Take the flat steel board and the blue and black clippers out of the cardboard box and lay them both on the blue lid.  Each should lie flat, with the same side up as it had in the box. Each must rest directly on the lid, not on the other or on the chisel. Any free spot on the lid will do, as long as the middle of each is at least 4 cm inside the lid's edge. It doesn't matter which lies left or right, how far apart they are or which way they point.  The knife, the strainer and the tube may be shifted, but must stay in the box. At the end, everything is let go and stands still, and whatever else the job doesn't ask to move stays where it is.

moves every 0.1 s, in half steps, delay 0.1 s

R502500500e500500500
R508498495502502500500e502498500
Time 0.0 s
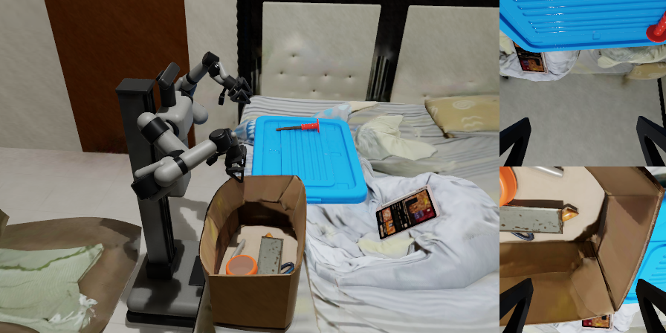C535 R494743592530595503507494600089e417714537 L502715700579561494509499600090e415732746

R511496493504504500500e502498500
R517492488506508499500e504498498
R523490486508510501500e508496497
R530484481510514499500e508494497
R538480476512516499500e510494497
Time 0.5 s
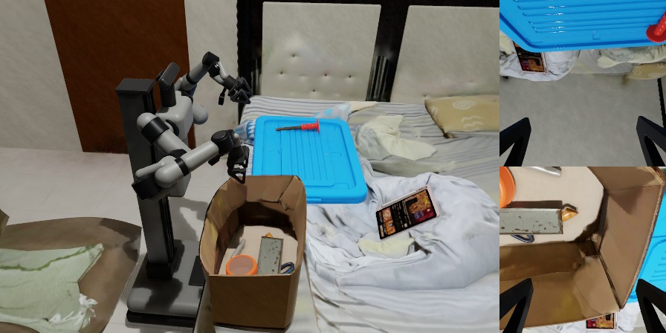C535 R496741590528596506512490599089e418714537 L502715700579561494509499600090e415732746

R539482472514518501500e510494497
R543480467516520500500e510494497
R545478465516520500500e512494495
R548480461518522500500e512494495
R550478459518524498500e512494495
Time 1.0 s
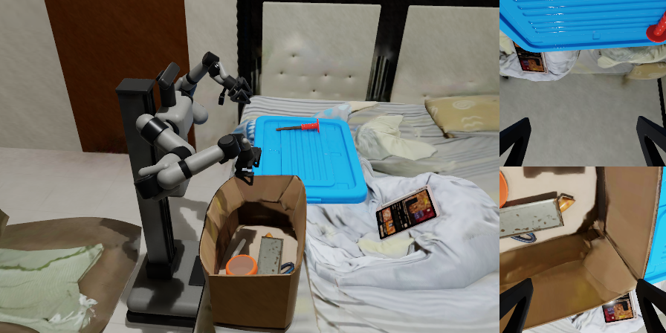C535 R506738582528595515527477593089e420712536 L502715700579561494509499600090e415732746

R552476455518526498500e512492497
R551480453520526500500e514490497
R551484449520526502500e514490497
R549486447520528502500e514490497
R549486447518528500500e514488499
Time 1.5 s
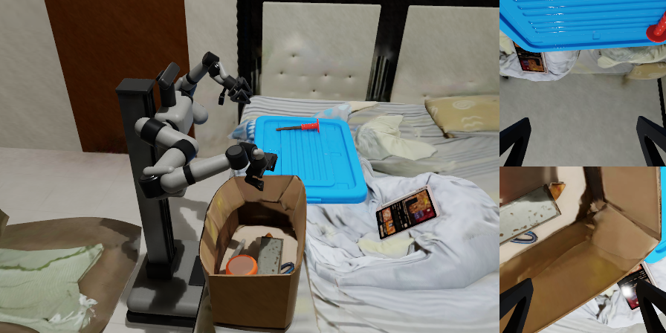C535 R517735571529592526547462580089e423710535 L502715700579561494509499600090e415732746

R547492445518528502500e516486498
R543504445519528506500e516484500
R541506446517528506500e516484500
R537508448515528505500e514482501
R535514450515528505500e514482503
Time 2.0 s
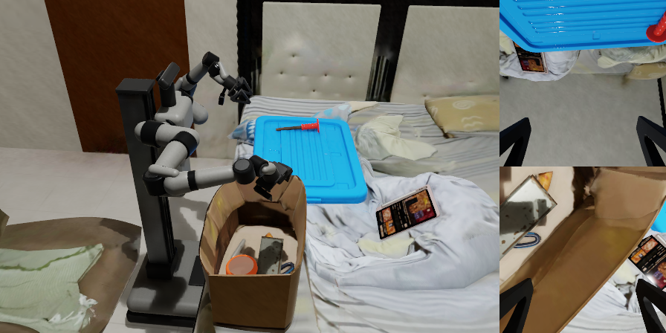C535 R527737559530589535566454559089e427707535 L502715700579561494509499600090e415732746

R529526451513526509500e516482502
R521530454509526511500e517482504
R520526456507526509500e515480505
R515530454505524510500e513476507
R506542457503524512500e513478507
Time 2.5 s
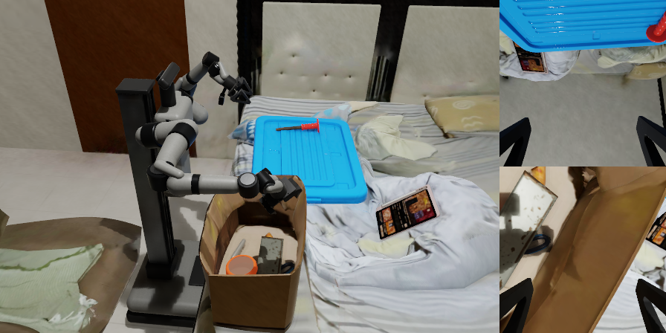C535 R532746549528588538582457539089e431703536 L502715700579561494509499600090e415732746

R500542460501522512500e511478507
R496542458497522512500e511476509
R492542457495522515500e511476509
R486540459493518513500e509476511
R479540456491518513500e507474509
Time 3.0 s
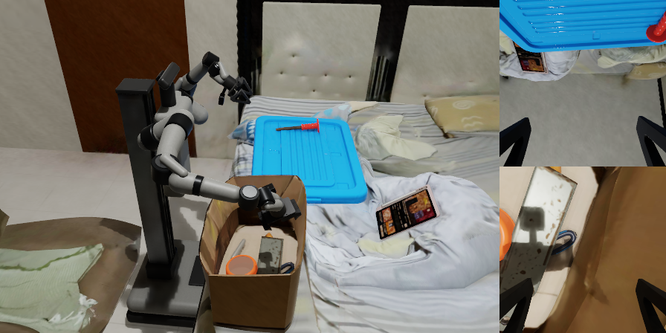C535 R529760540521592534593470523089e433698538 L502715700579561494509499600090e415732746

R473538452487518513500e503474510
R471534449485516512500e501476510
R466530447485514512500e501476510
R462528444483514512500e501476512
R460522444481514510500e499476510
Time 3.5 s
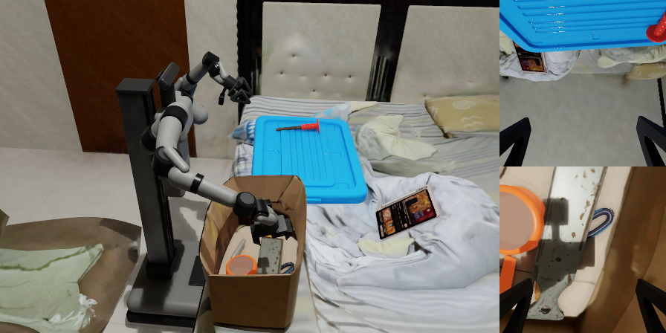C535 R520772530511597523598485513089e435692541 L502715700579561494509499600090e415732746

R462514442481512510500e497478510
R462510440481510508500e499480510
R460510440481510508500e499482510
R462506444483510508500e497484508
R468498445482508506500e497486508
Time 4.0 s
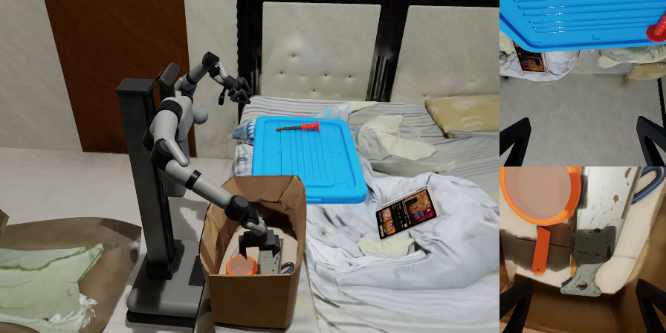C535 R508778517502600508600497506089e434687543 L502715700579561494509499600090e415732746

R469496449482506506500e497486506
R469498453484506506500e497488506
R476496458486506503500e496490504
R480494464488506503500e496492504
R485494471492504501500e498494502
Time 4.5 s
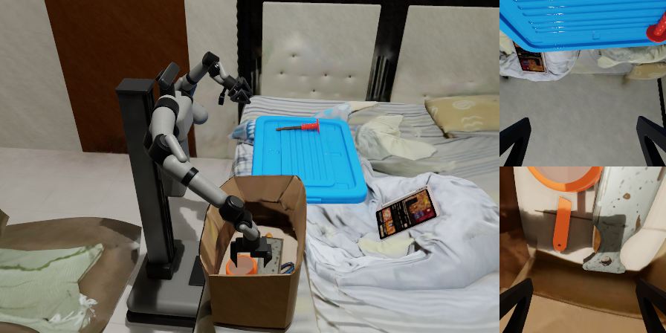C535 R501778508497600497600503502089e434684545 L502715700579561494509499600090e415732746

R490498479494502501500e498496502
R495500486e498500500
R497500492
R497500492
R497500490
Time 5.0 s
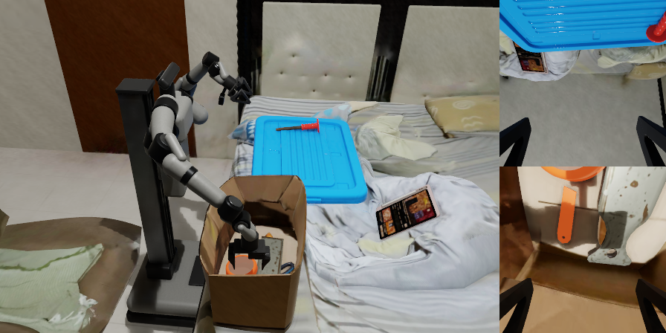C535 R499777505496600494600504501089e434684545 L502715700579561494509499600090e415732746

R497500490
R497498490
R497500490
R497500492
R497500492
R497500490
R497498490
R497500492
R497500490
R497498490
R505518489496504498495
R515538486494508497495
R527566487492510497500
R533578487492512497500
R537592486490512497500
R539600488490512497500
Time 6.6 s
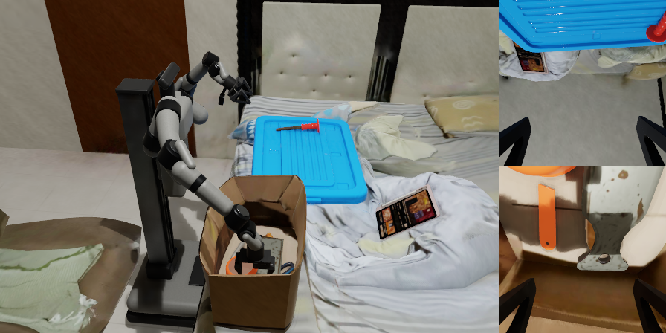C535 R506790503498599489600501493084e441691546 L502715700579561494509499600090e415732746

R533602489492512497500
R527598489492510497500
R511582487494506499500
R501568488
R497550488
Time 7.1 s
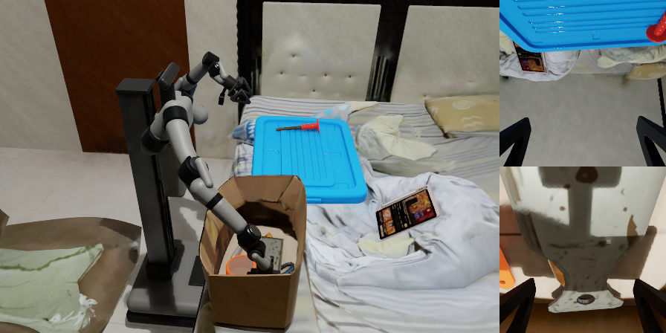C535 R513812501500599483599498486084e454708549 L502715700579561494509499600090e415732746

R495538490
R495528492
R497522494
R497512494
R493506493
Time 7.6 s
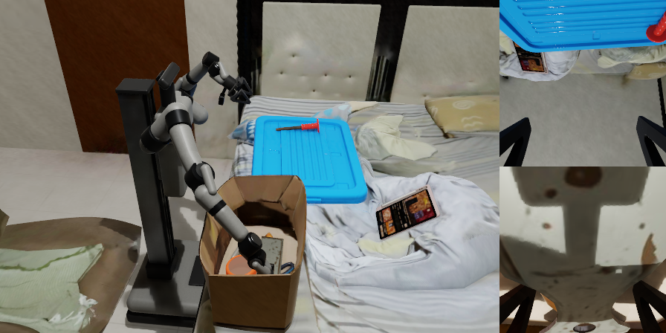C535 R514819500500599483599498485084e458716552 L502715700579561494509499600090e415732746

R493506495
R493506495
R493506495
R493506495
R493506495
R493506495
R493506495
R494506497
R494506497
R496506496
R496506496
R494506497
R493508495
R493512491
R493512493498502500460
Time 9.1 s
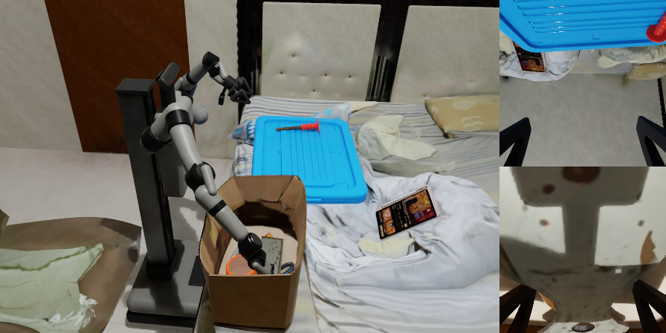C535 R514819499500599483599497486083e459716553 L502715700579561494509499600090e415732746

R489510495498502502460
R488510497498500502460
R490508499500500502460
R488508497498500502460
R490510497500500502460
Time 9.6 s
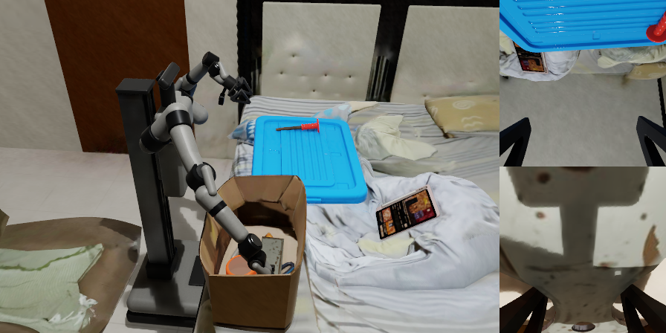C535 R515819498501599483599496485061e459716553 L502715700579561494509499600090e415732746

R487496493492500505490
R492482499488502505490
R494460497482500506490
R499444494480500504490
R507420491474500501490
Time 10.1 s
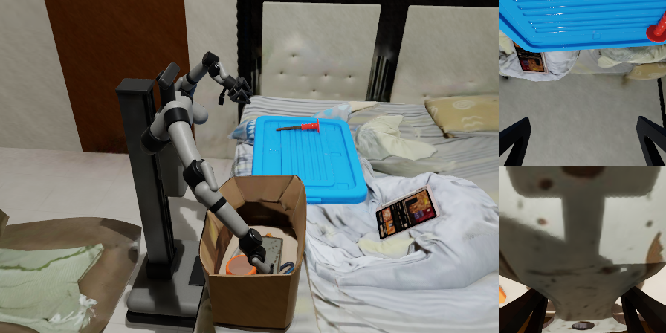C535 R513816500498597475599499486061e457711552 L502715700579561494509499600090e415732746

R507406489468502499490
R515394492463498494490
R520390498461496490490
R529392505462492484490
R533396509464488480490
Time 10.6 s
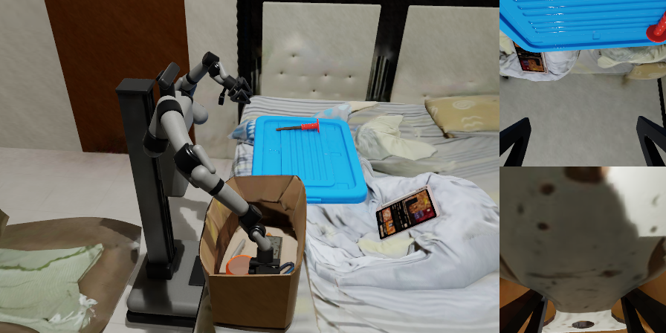C535 R514797502499586450599495489061e451695550 L502715700579561494509499600090e415732746

R536406514468484477490
R538410518467482475490
R538416520469480475490
R539422524473478475490
R537428526475476474490
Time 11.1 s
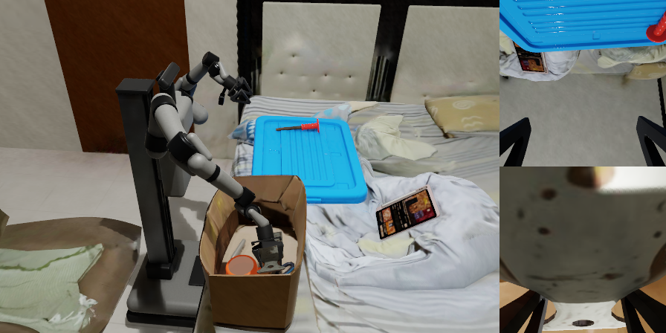C535 R520780509522569431597478508061e447686551 L502715700579561494509499600090e415732746

R535430529475476474490
R535430529475474472490
R535430529477474472490
R535430529477472470490
R531432529479472472490
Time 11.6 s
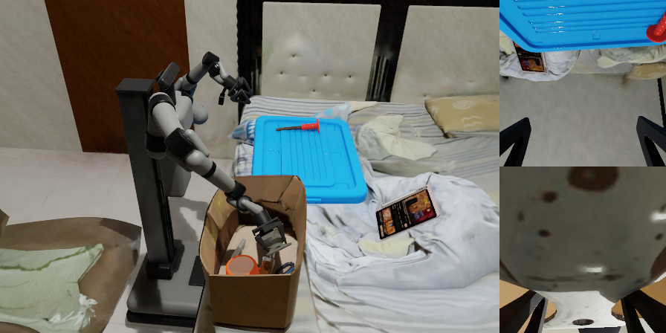C535 R526770520549552430587465535060e445683552 L502715700579561494509499600090e415732746

R527436529481472472490
R527436527481472472490
R527434527483472470490
R523438530483470472490e478506486
R519442528485470471490e476510484
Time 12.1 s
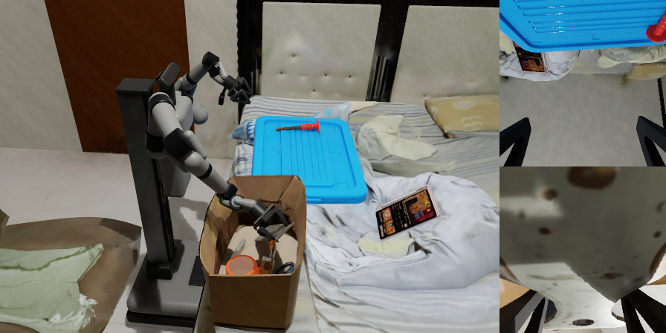C535 R531762531575533442566458562060e443684551 L502715700579561494509499600090e415732746

R517444524487472471490
R517442524487470471490
R517444528489468471490
R512452519489472475490
R509458513490476477490
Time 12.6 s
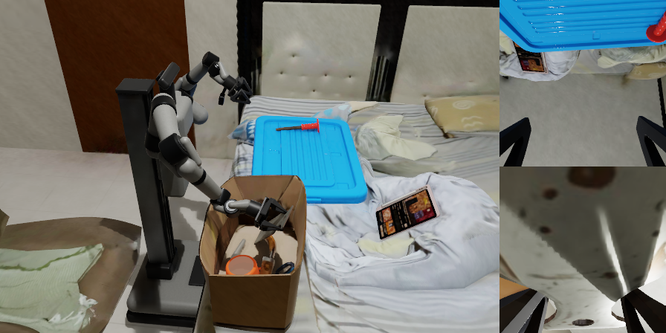C535 R533757541592515465538453580060e440687548 L502715700579561494509499600090e415732746

R507462509492480481490
R504468504492484483490e480514486
R506472495495492488490e483510488
R500478484497500492490
R500480482497502494490
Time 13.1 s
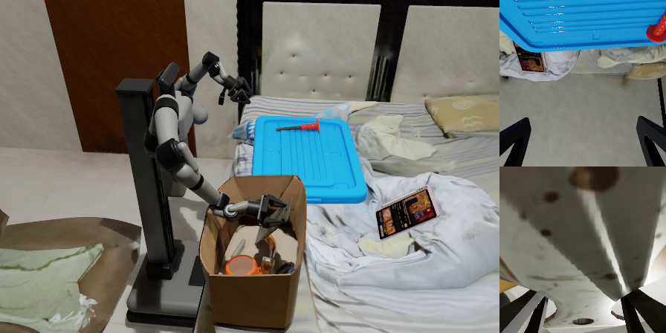C535 R535754546598505479521453586060e438690546 L502715700579561494509499600090e415732746

R501480488497502494490
R503480488495502494490
R503480488495502494490
R503480488497502494490
R503478488497502494490
R503478488495502494490
R503480488495502494490
R503480488497502494490
R503478488497502494490
R503480488495502494490
R503452488495502494490
R503426488497502494490
R505376485497502490490
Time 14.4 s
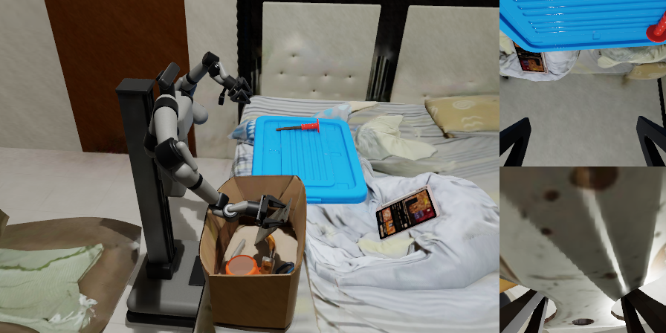C535 R534753545597508479522453586060e435688547 L502715700579561494509499600090e415732746

R511336493495500486490
R516302494494500482490
R513292491494502482490
R507294493494502484490
R508292497496500484490
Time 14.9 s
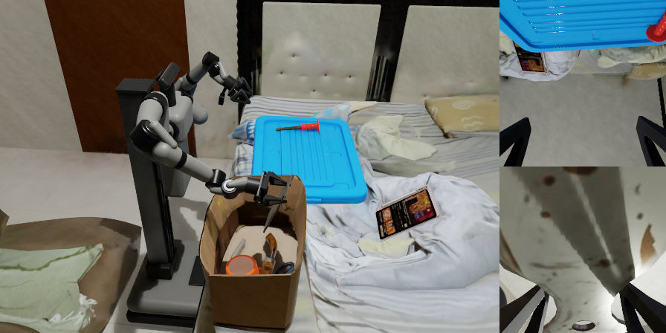C535 R534725544597510479524454586060e418673549 L502715700579561494509499600090e415732746

R511286511498498482490
R510284521498498482490
R516310559500494484490
R523332586502490484490
R533378623505484485490
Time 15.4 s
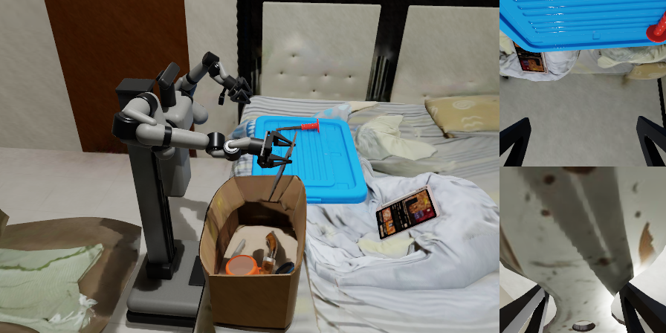C535 R537688551598508481521452586060e405667554 L502715700579561494509499600090e415732746

R537410645507482485490
R538442653509482487490
R537450649509482487490
R539462645509482487490
R538470639509484485490e587496509
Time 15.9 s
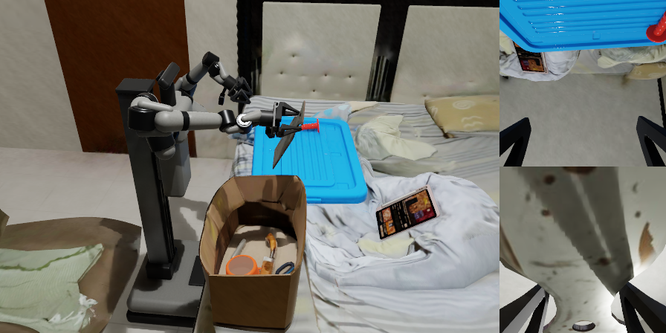C535 R547681588600508498506446584060e419663557 L502715700579561494509499600090e415732746

R538484641511484487490e596504514
R536496641511482487490
R535508641511482489490
R538508637511482487490
R540504633513482485490
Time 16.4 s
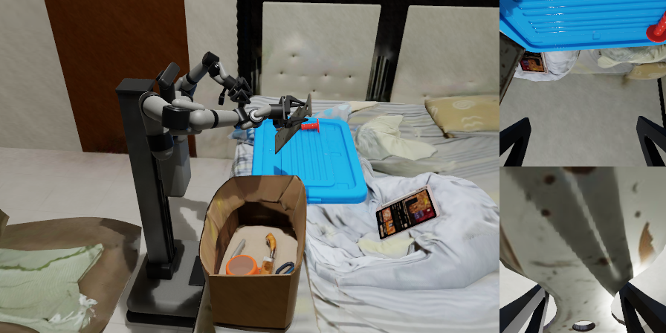C535 R556691623599508513494439579060e444666563 L502715700579561494509499600090e415732746

R538506635513482485490
R536510639513482485490
R535510641515482486490
R535508641517482486490
R535506641516480484490
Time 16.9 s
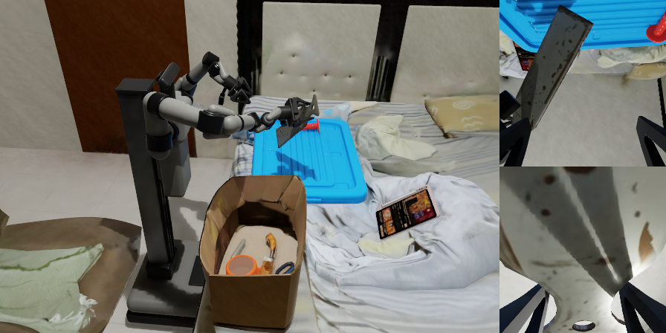C535 R565706655596505527483434573060e469679578 L502715700579561494509499600090e415732746

R534512637517482486490
R534520635515482488490
R530530634513484489490
R525536628513486491490
R521536606513490493490
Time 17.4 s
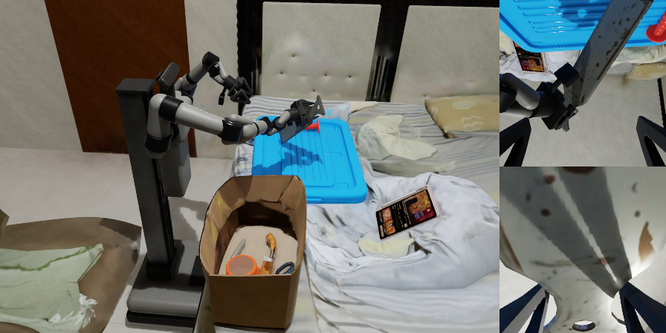C535 R575722687592500540471430565060e483698600 L502715700579561494509499600090e415732746

R517532589512494495490
R512532555506504501490
R501540534501510510490
R497532510497514514490
R494526497496516517490
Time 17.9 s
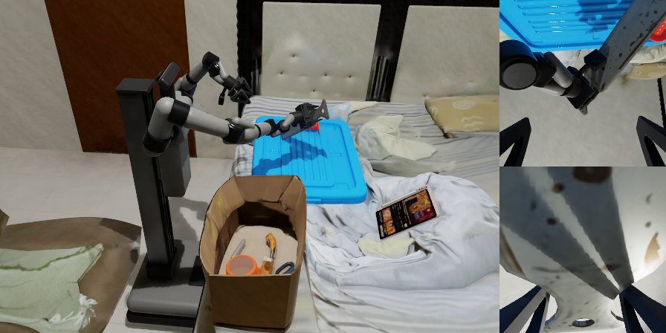C535 R581732698594500534477426563059e483709618 L502715700579561494509499600090e415732746

R494530482494520519490
R494532481492522519490
R493538475492524523490
R493542469492526525490
R490550461491528529490
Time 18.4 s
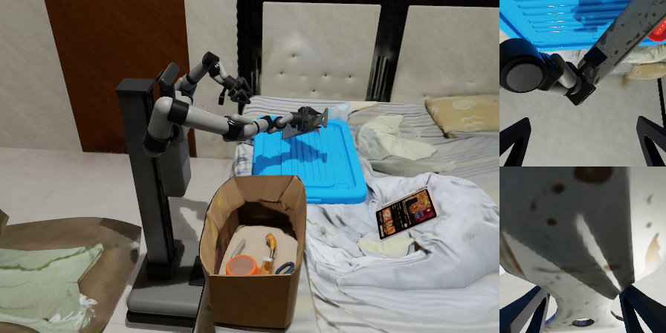C535 R582739690597519512506426566059e483707621 L502715700579561494509499600090e415732746

R488554457491528531490
R483560451491530533490
R481564450492530535490
R475566452492528537490
R473566452494528539490
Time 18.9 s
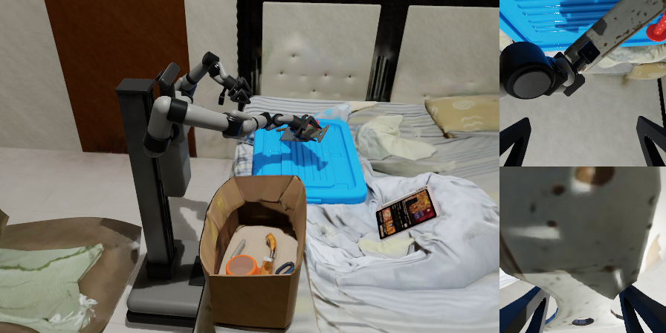C535 R578752678586547483547435560059e482705624 L502715700579561494509499600090e415732746

R469562453496528537490
R466558459498528536490
R464558459500528536490
R458558466504526538490
R456558466506526538490
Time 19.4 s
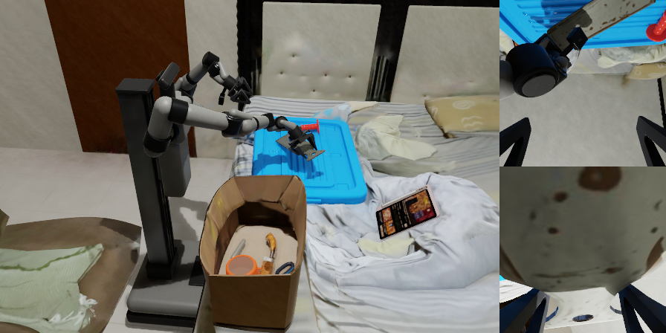C535 R569769665557573462581459542059e481706627 L502715700579561494509499600090e415732746

R452558467506526538490
R451554477508524535490
R456550480507522533490
R463538488507516525490
R471528491506512518490
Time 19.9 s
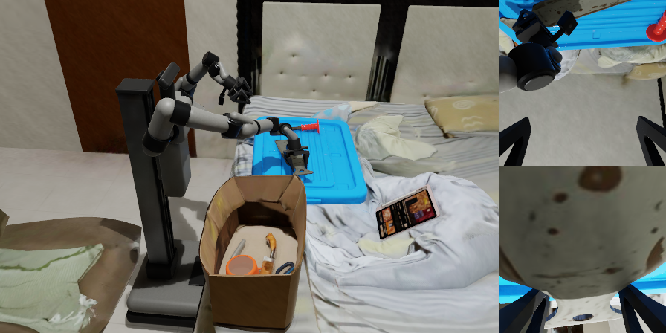C535 R556784657520589459597487521059e481709628 L502715700579561494509499600090e415732746

R481520490503510514490
R483518490503508512490
R491508493501504506490
R497502492
R499500492
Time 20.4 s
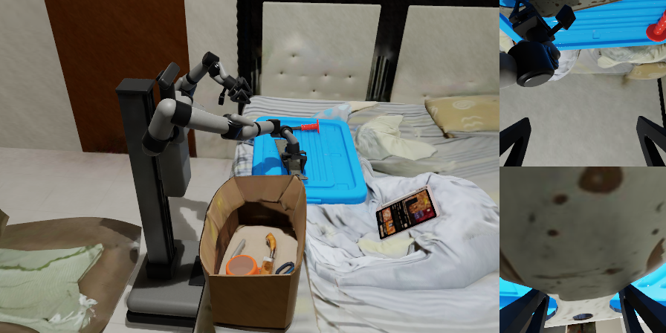C535 R552788657510592461599496515059e481710628 L502715700579561494509499600090e415732746

R501498494
R501498494
R501498494
R501498494
R501498494
R501498494
R501498494
R501498494
R501498494
R504498496
R504498496
R502502498
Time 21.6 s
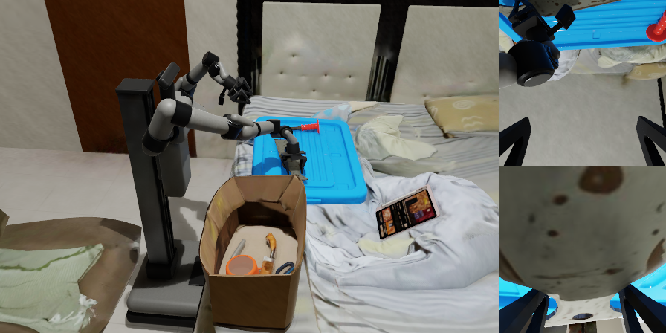C535 R552788657509592461599496515059e481710628 L502715700579561494509499600090e415732746

R502508496
R502506496500500500514
R504504496500500498509
R504500498500500498508
hold
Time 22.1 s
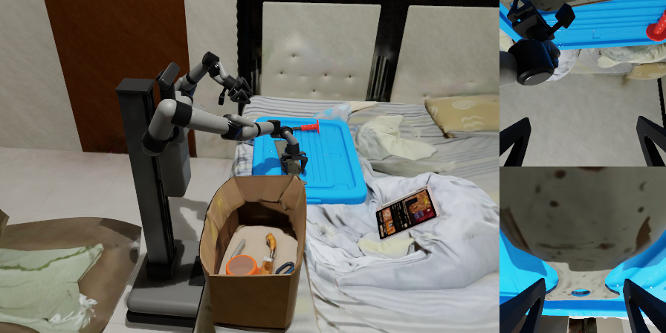C535 R552789657509592461599496515067e481710628 L502715700579561494509499600090e415732746

hold
hold
R501478506
R497456510
R493424509502502498500
R492406503
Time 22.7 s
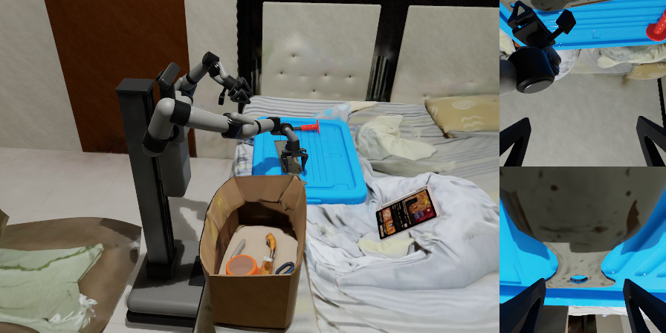C535 R552783658510592461599496515067e481707626 L502715700579561494509499600090e415732746

R497394470502506496500e500416462
R499394448502510496500e495406450
R504394423501512492500
R502400419503512494500
R490418406508514495500
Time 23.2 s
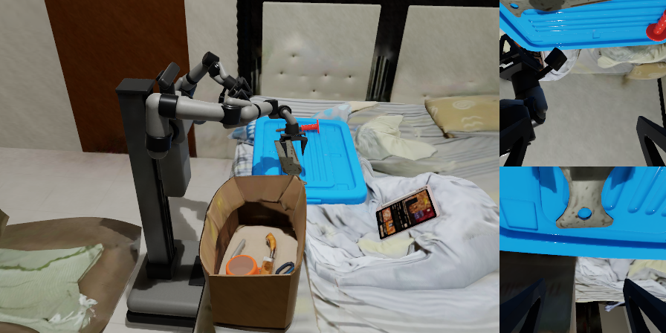C535 R549758650510592463599493511067e481688614 L502715700579561494509499600090e415732746

R485432395509518493500e469428413
R482458385511520493500e464440407
R480472379509520491500
R471492376511520493500
R469498376511520493500
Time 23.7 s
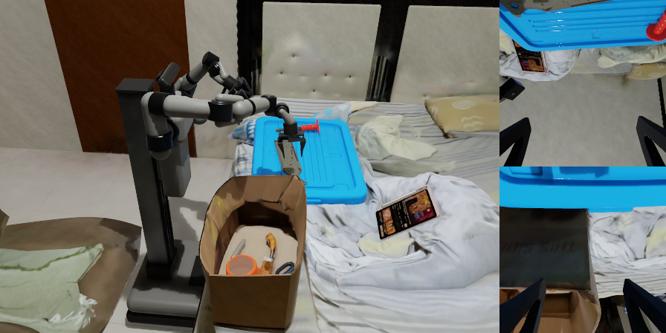C535 R544746625510595470599488497067e473675591 L502715700579561494509499600090e415732746

R471500376513522493500
R472500380513522493500
R470500380513522491500
R468502383513522493500
R468502381513522493500
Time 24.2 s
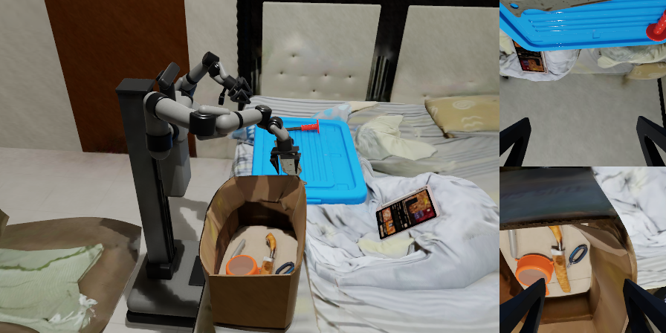C535 R536746596513597479596483479067e460674567 L502715700579561494509499600090e415732746

R468502383513520493500
R466504385513518493500
R468506383511520493500
R470524386511518493500
R473540394511516493500
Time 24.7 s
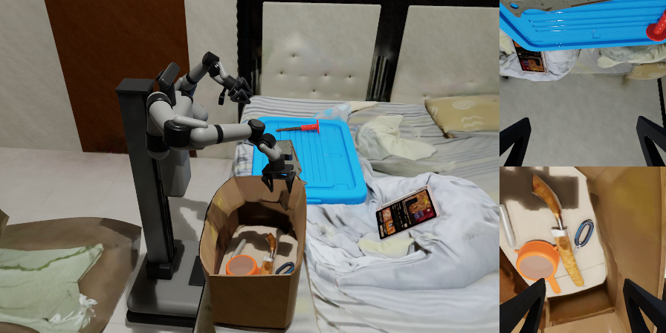C535 R529747567516598486590480462067e443675552 L502715700579561494509499600090e415732746

R480576418508512497500
R490598439506508499500
R496614460
R499618468
R501618472
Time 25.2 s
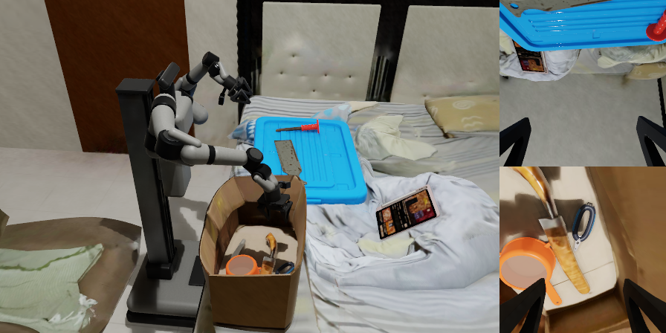C535 R526768550518598490587479455067e438682547 L502715700579561494509499600090e415732746

R504618478
R504604479
R504592481
R505568489
R505550493
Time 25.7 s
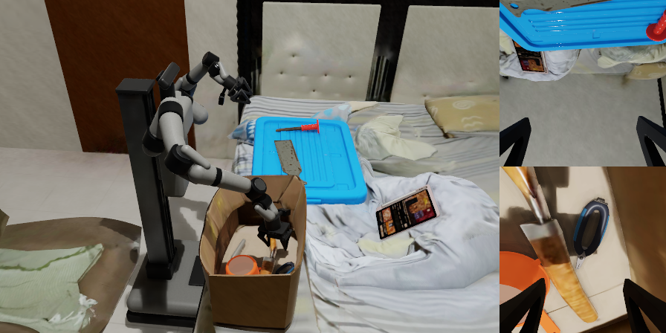C535 R526793543517598491587481454067e445695546 L502715700579561494509499600090e415732746

R506524497
R506506499
R506498499
R506498499
R506496499
R506496499
R506498499
R506498499
R506498499
R506498499
R506498499
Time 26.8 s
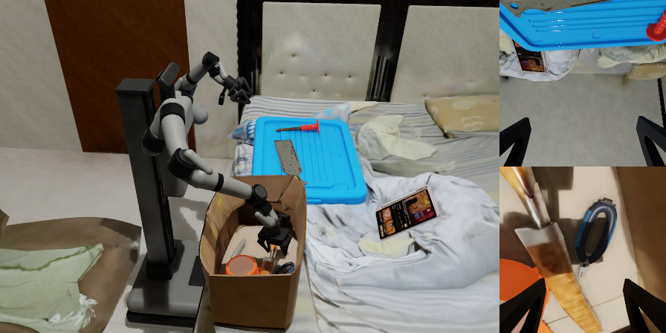C535 R526798543517598492587481454067e447698546 L502715700579561494509499600090e415732746

hold
hold
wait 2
R512520499500496502494
R522540496503492506494
R520564500505492510500
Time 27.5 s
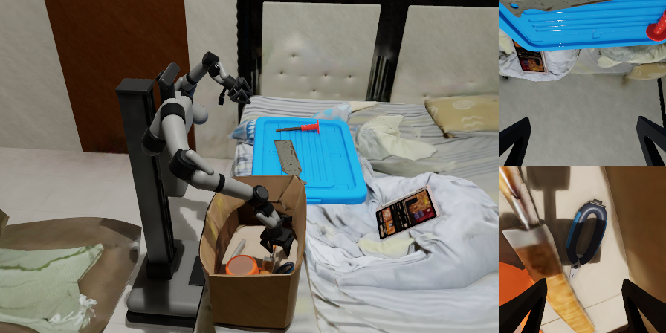C535 R530799541519598491587479456063e449700547 L502715700579561494509499600090e415732746

R517578504505492512500
R511572507505494510500
R505558510505496506500
R501542506
R498532502
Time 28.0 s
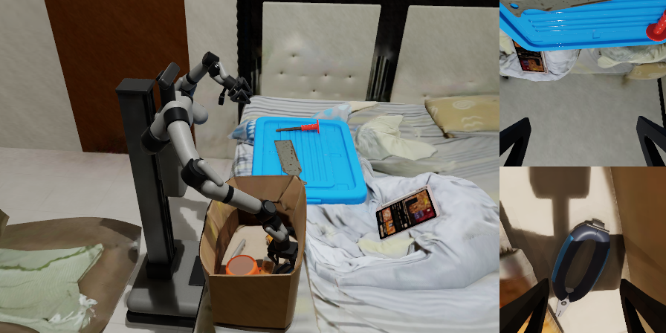C535 R535813541514599494590485460061e456711551 L502715700579561494509499600090e415732746

R499526506
R498520504
R498512504
R498506504
hold
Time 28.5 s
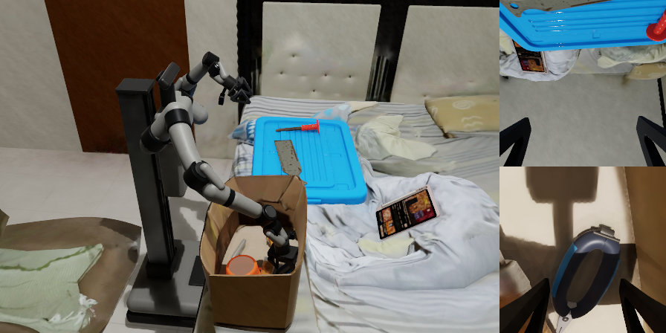C535 R534818541513599495590486460060e457714552 L502715700579561494509499600090e415732746

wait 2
R498502498
R498504498
R498506498500500500493
R498506496498500500493
R498504500500500500460
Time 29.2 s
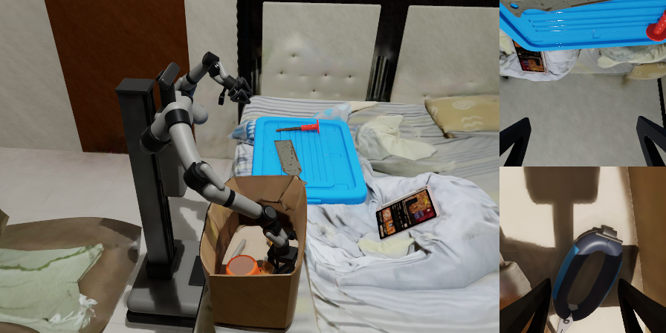C535 R534819541513599495591486460055e458715552 L502715700579561494509499600090e415732746

R500502500500500500460
R498502500500500500460
R498502500500500500460
R498502500500500502460
R492482503
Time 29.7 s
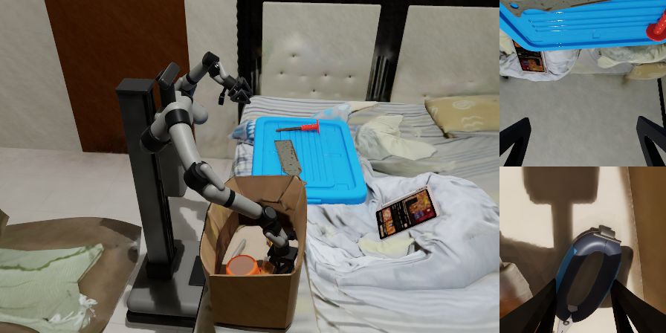C535 R534819541514599495591485460045e457714552 L502715700579561494509499600090e415732746

R488462505
R484432504
R481414496
R479414494
R479420496
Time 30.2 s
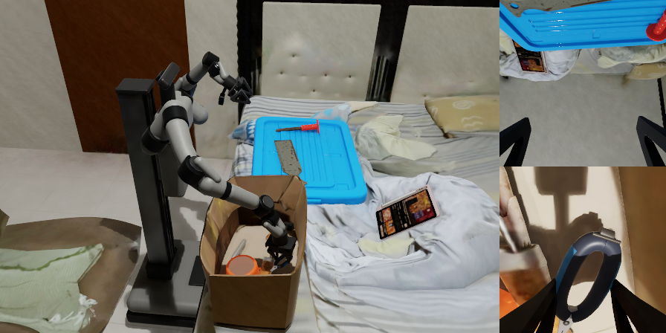C535 R532806543514599495591485461045e453706549 L502715700579561494509499600090e415732746

R484456498
R490484497
R490502497
R490504497
R490506499
R490506501
R490504501
R490504499
R490504499
R490504499
R490504499
R490504501
R490504501
R490504499
R488482501
R487460507
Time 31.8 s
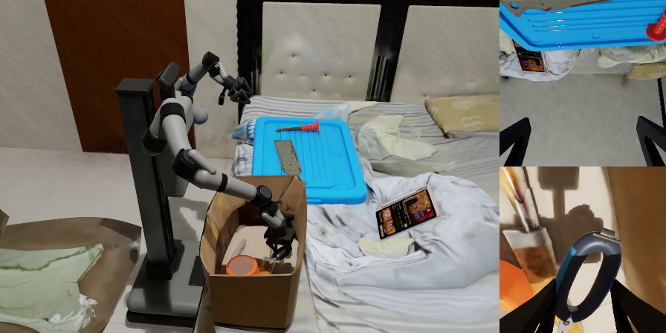C535 R530798543514599494591485461045e449698547 L502715700579561494509499600090e415732746

R493422513
R497398514
R496374517
R492366517
R492360523
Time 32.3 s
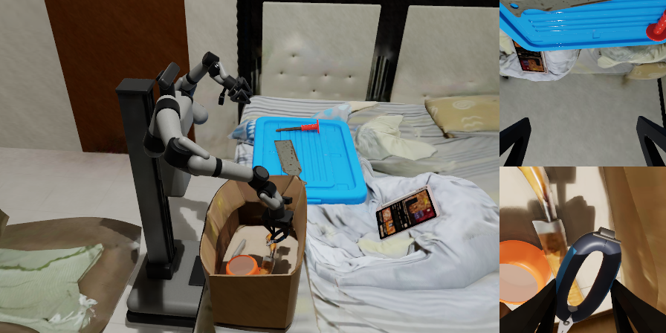C535 R528777547513599495591486461045e443687547 L502715700579561494509499600090e415732746

R493358527
R492380557500494500490
R492398581500486500490
R494442615500478502490
R500474635500474504490
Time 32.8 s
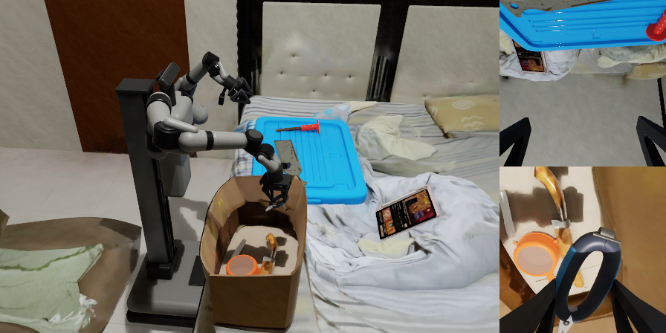C535 R527747561514599495593485466045e437674550 L502715700579561494509499600090e415732746

R499498647501470506490
R499504645501470506490
R498500643501470506490
R500498643501470506490
R501498645500470504490
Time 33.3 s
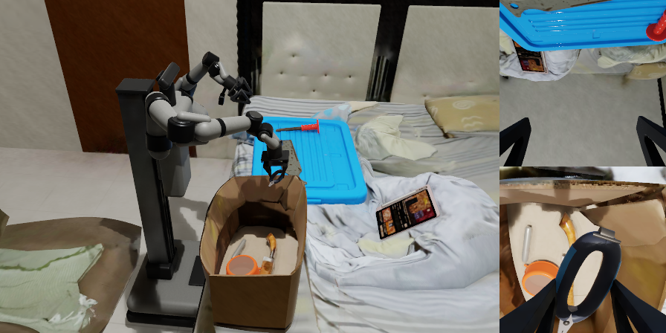C535 R527746595511599498599489490045e448673557 L502715700579561494509499600090e415732746

R503494646500470502490
R501496647500470504490
R501498647500470504490
R504514640500472502490
R502528637500474502490
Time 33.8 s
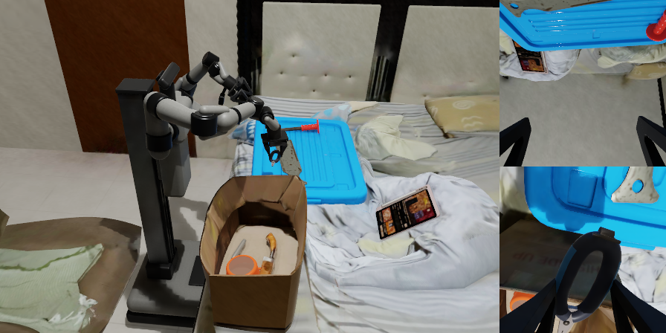C535 R527746631508600501598492516045e464675571 L502715700579561494509499600090e415732746

R497570611500482504490
R497604587500490502490
R496626559
R492628543
R497604530
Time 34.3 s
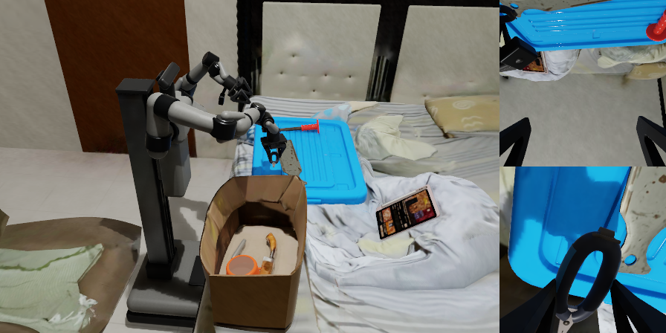C535 R528767654507600502596493527045e478688586 L502715700579561494509499600090e415732746

R496588522
R499566512
R499552506
R498538504
R500530504
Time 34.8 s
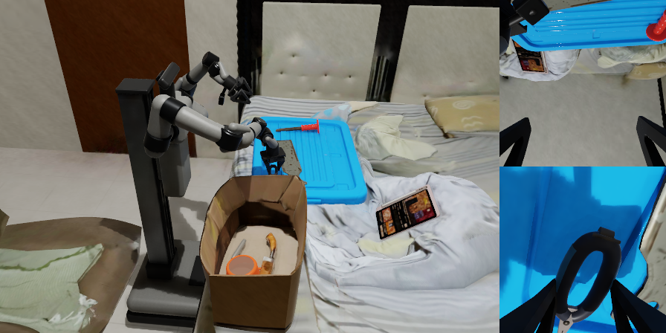C535 R527786658506600502596494526045e482701591 L502715700579561494509499600090e415732746

R500522504
R498518502
R500510502
R500504502
hold
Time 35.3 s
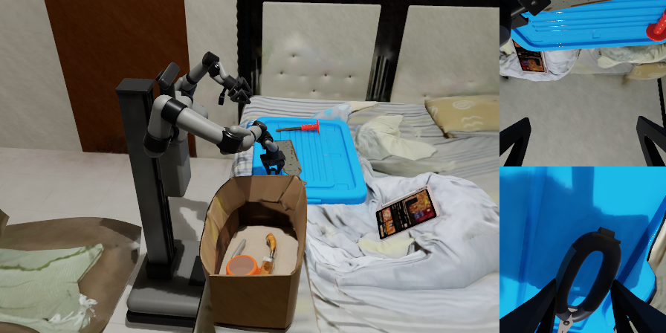C535 R527789658506600502596494526045e482704592 L502715700579561494509499600090e415732746

hold
R500506500
R500510500
R500508500500498500514
R500504500500500500510
R500502500500500500509
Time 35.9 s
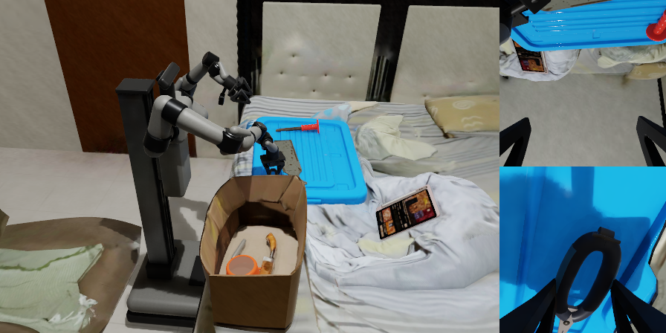C535 R527790658506600502596493527049e482704592 L502715700579561494509499600090e415732746

hold
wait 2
R500482498498500500509
R498460498498500500509
R498430496500500500532
R494412497500502502528
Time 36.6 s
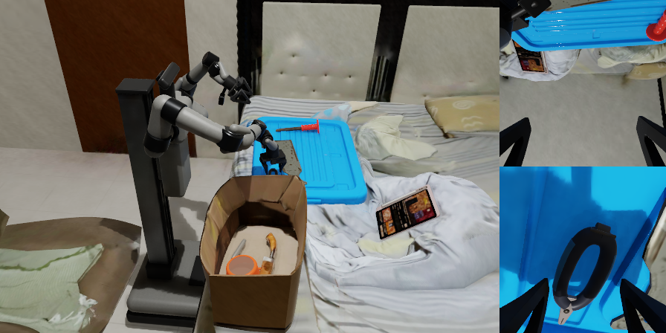C535 R527786659507600502596493528068e482701591 L502715700579561494509499600090e415732746

R499406492500502500516
R497410494
R495428494
R497442494
R495470494
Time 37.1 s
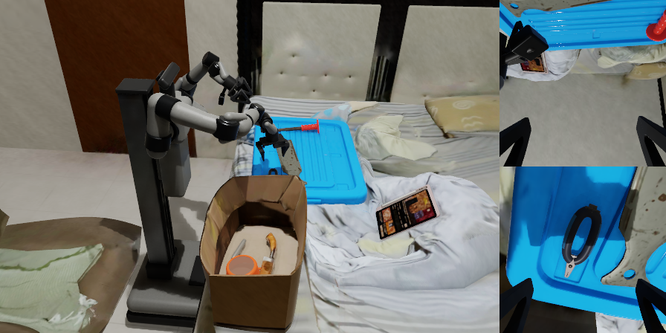C535 R526766658507600502596493528089e479690589 L502715700579561494509499600090e415732746

R496490496
R498496496
R496498498
R496498498
R496498498
R496498498
R496498498
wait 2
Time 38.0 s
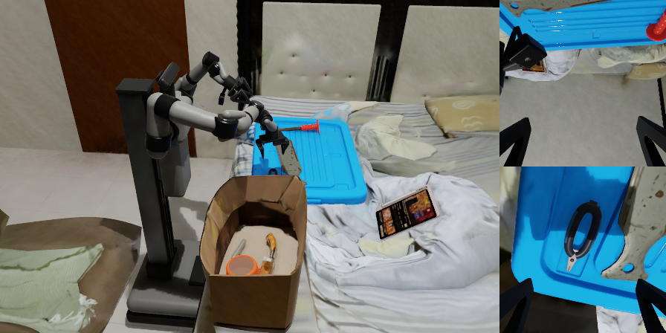C535 R526764658507600502596493528089e479688588 L502715700579561494509499600090e415732746

hold
hold
hold
hold
hold
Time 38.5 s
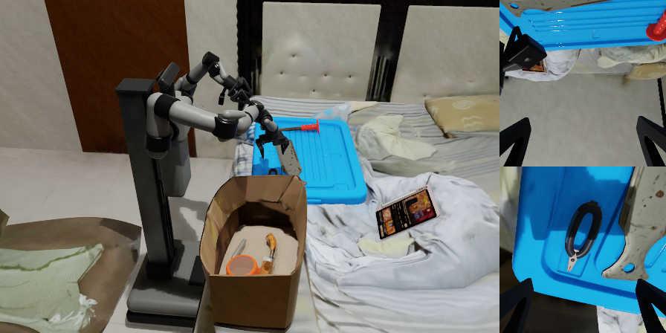C535 R526764658507600502596493527089e479687588 L502715700579561494509499600090e415732746

hold
hold
hold
hold
hold
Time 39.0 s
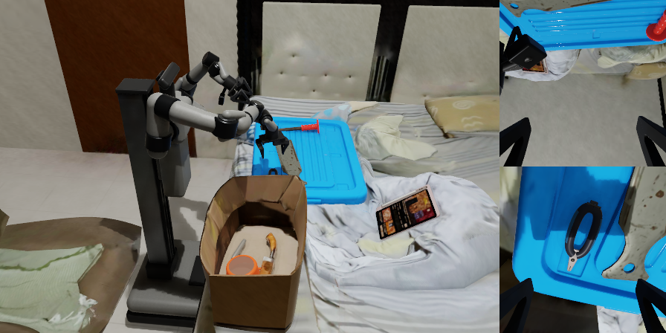C535 R526764658507600502596493527089e479687588 L502715700579561494509499600090e415732746

hold
hold
hold
hold
hold
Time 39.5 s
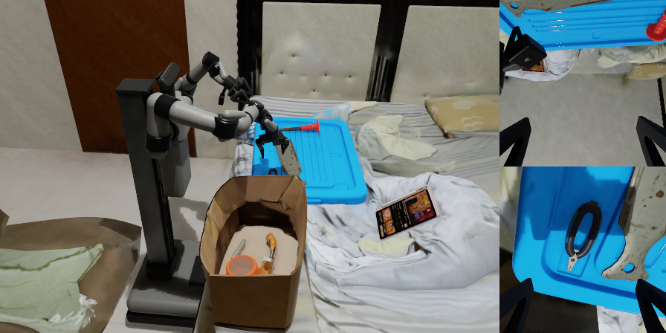C535 R526764658507600502596493527089e479687588 L502715700579561494509499600090e415732746

done
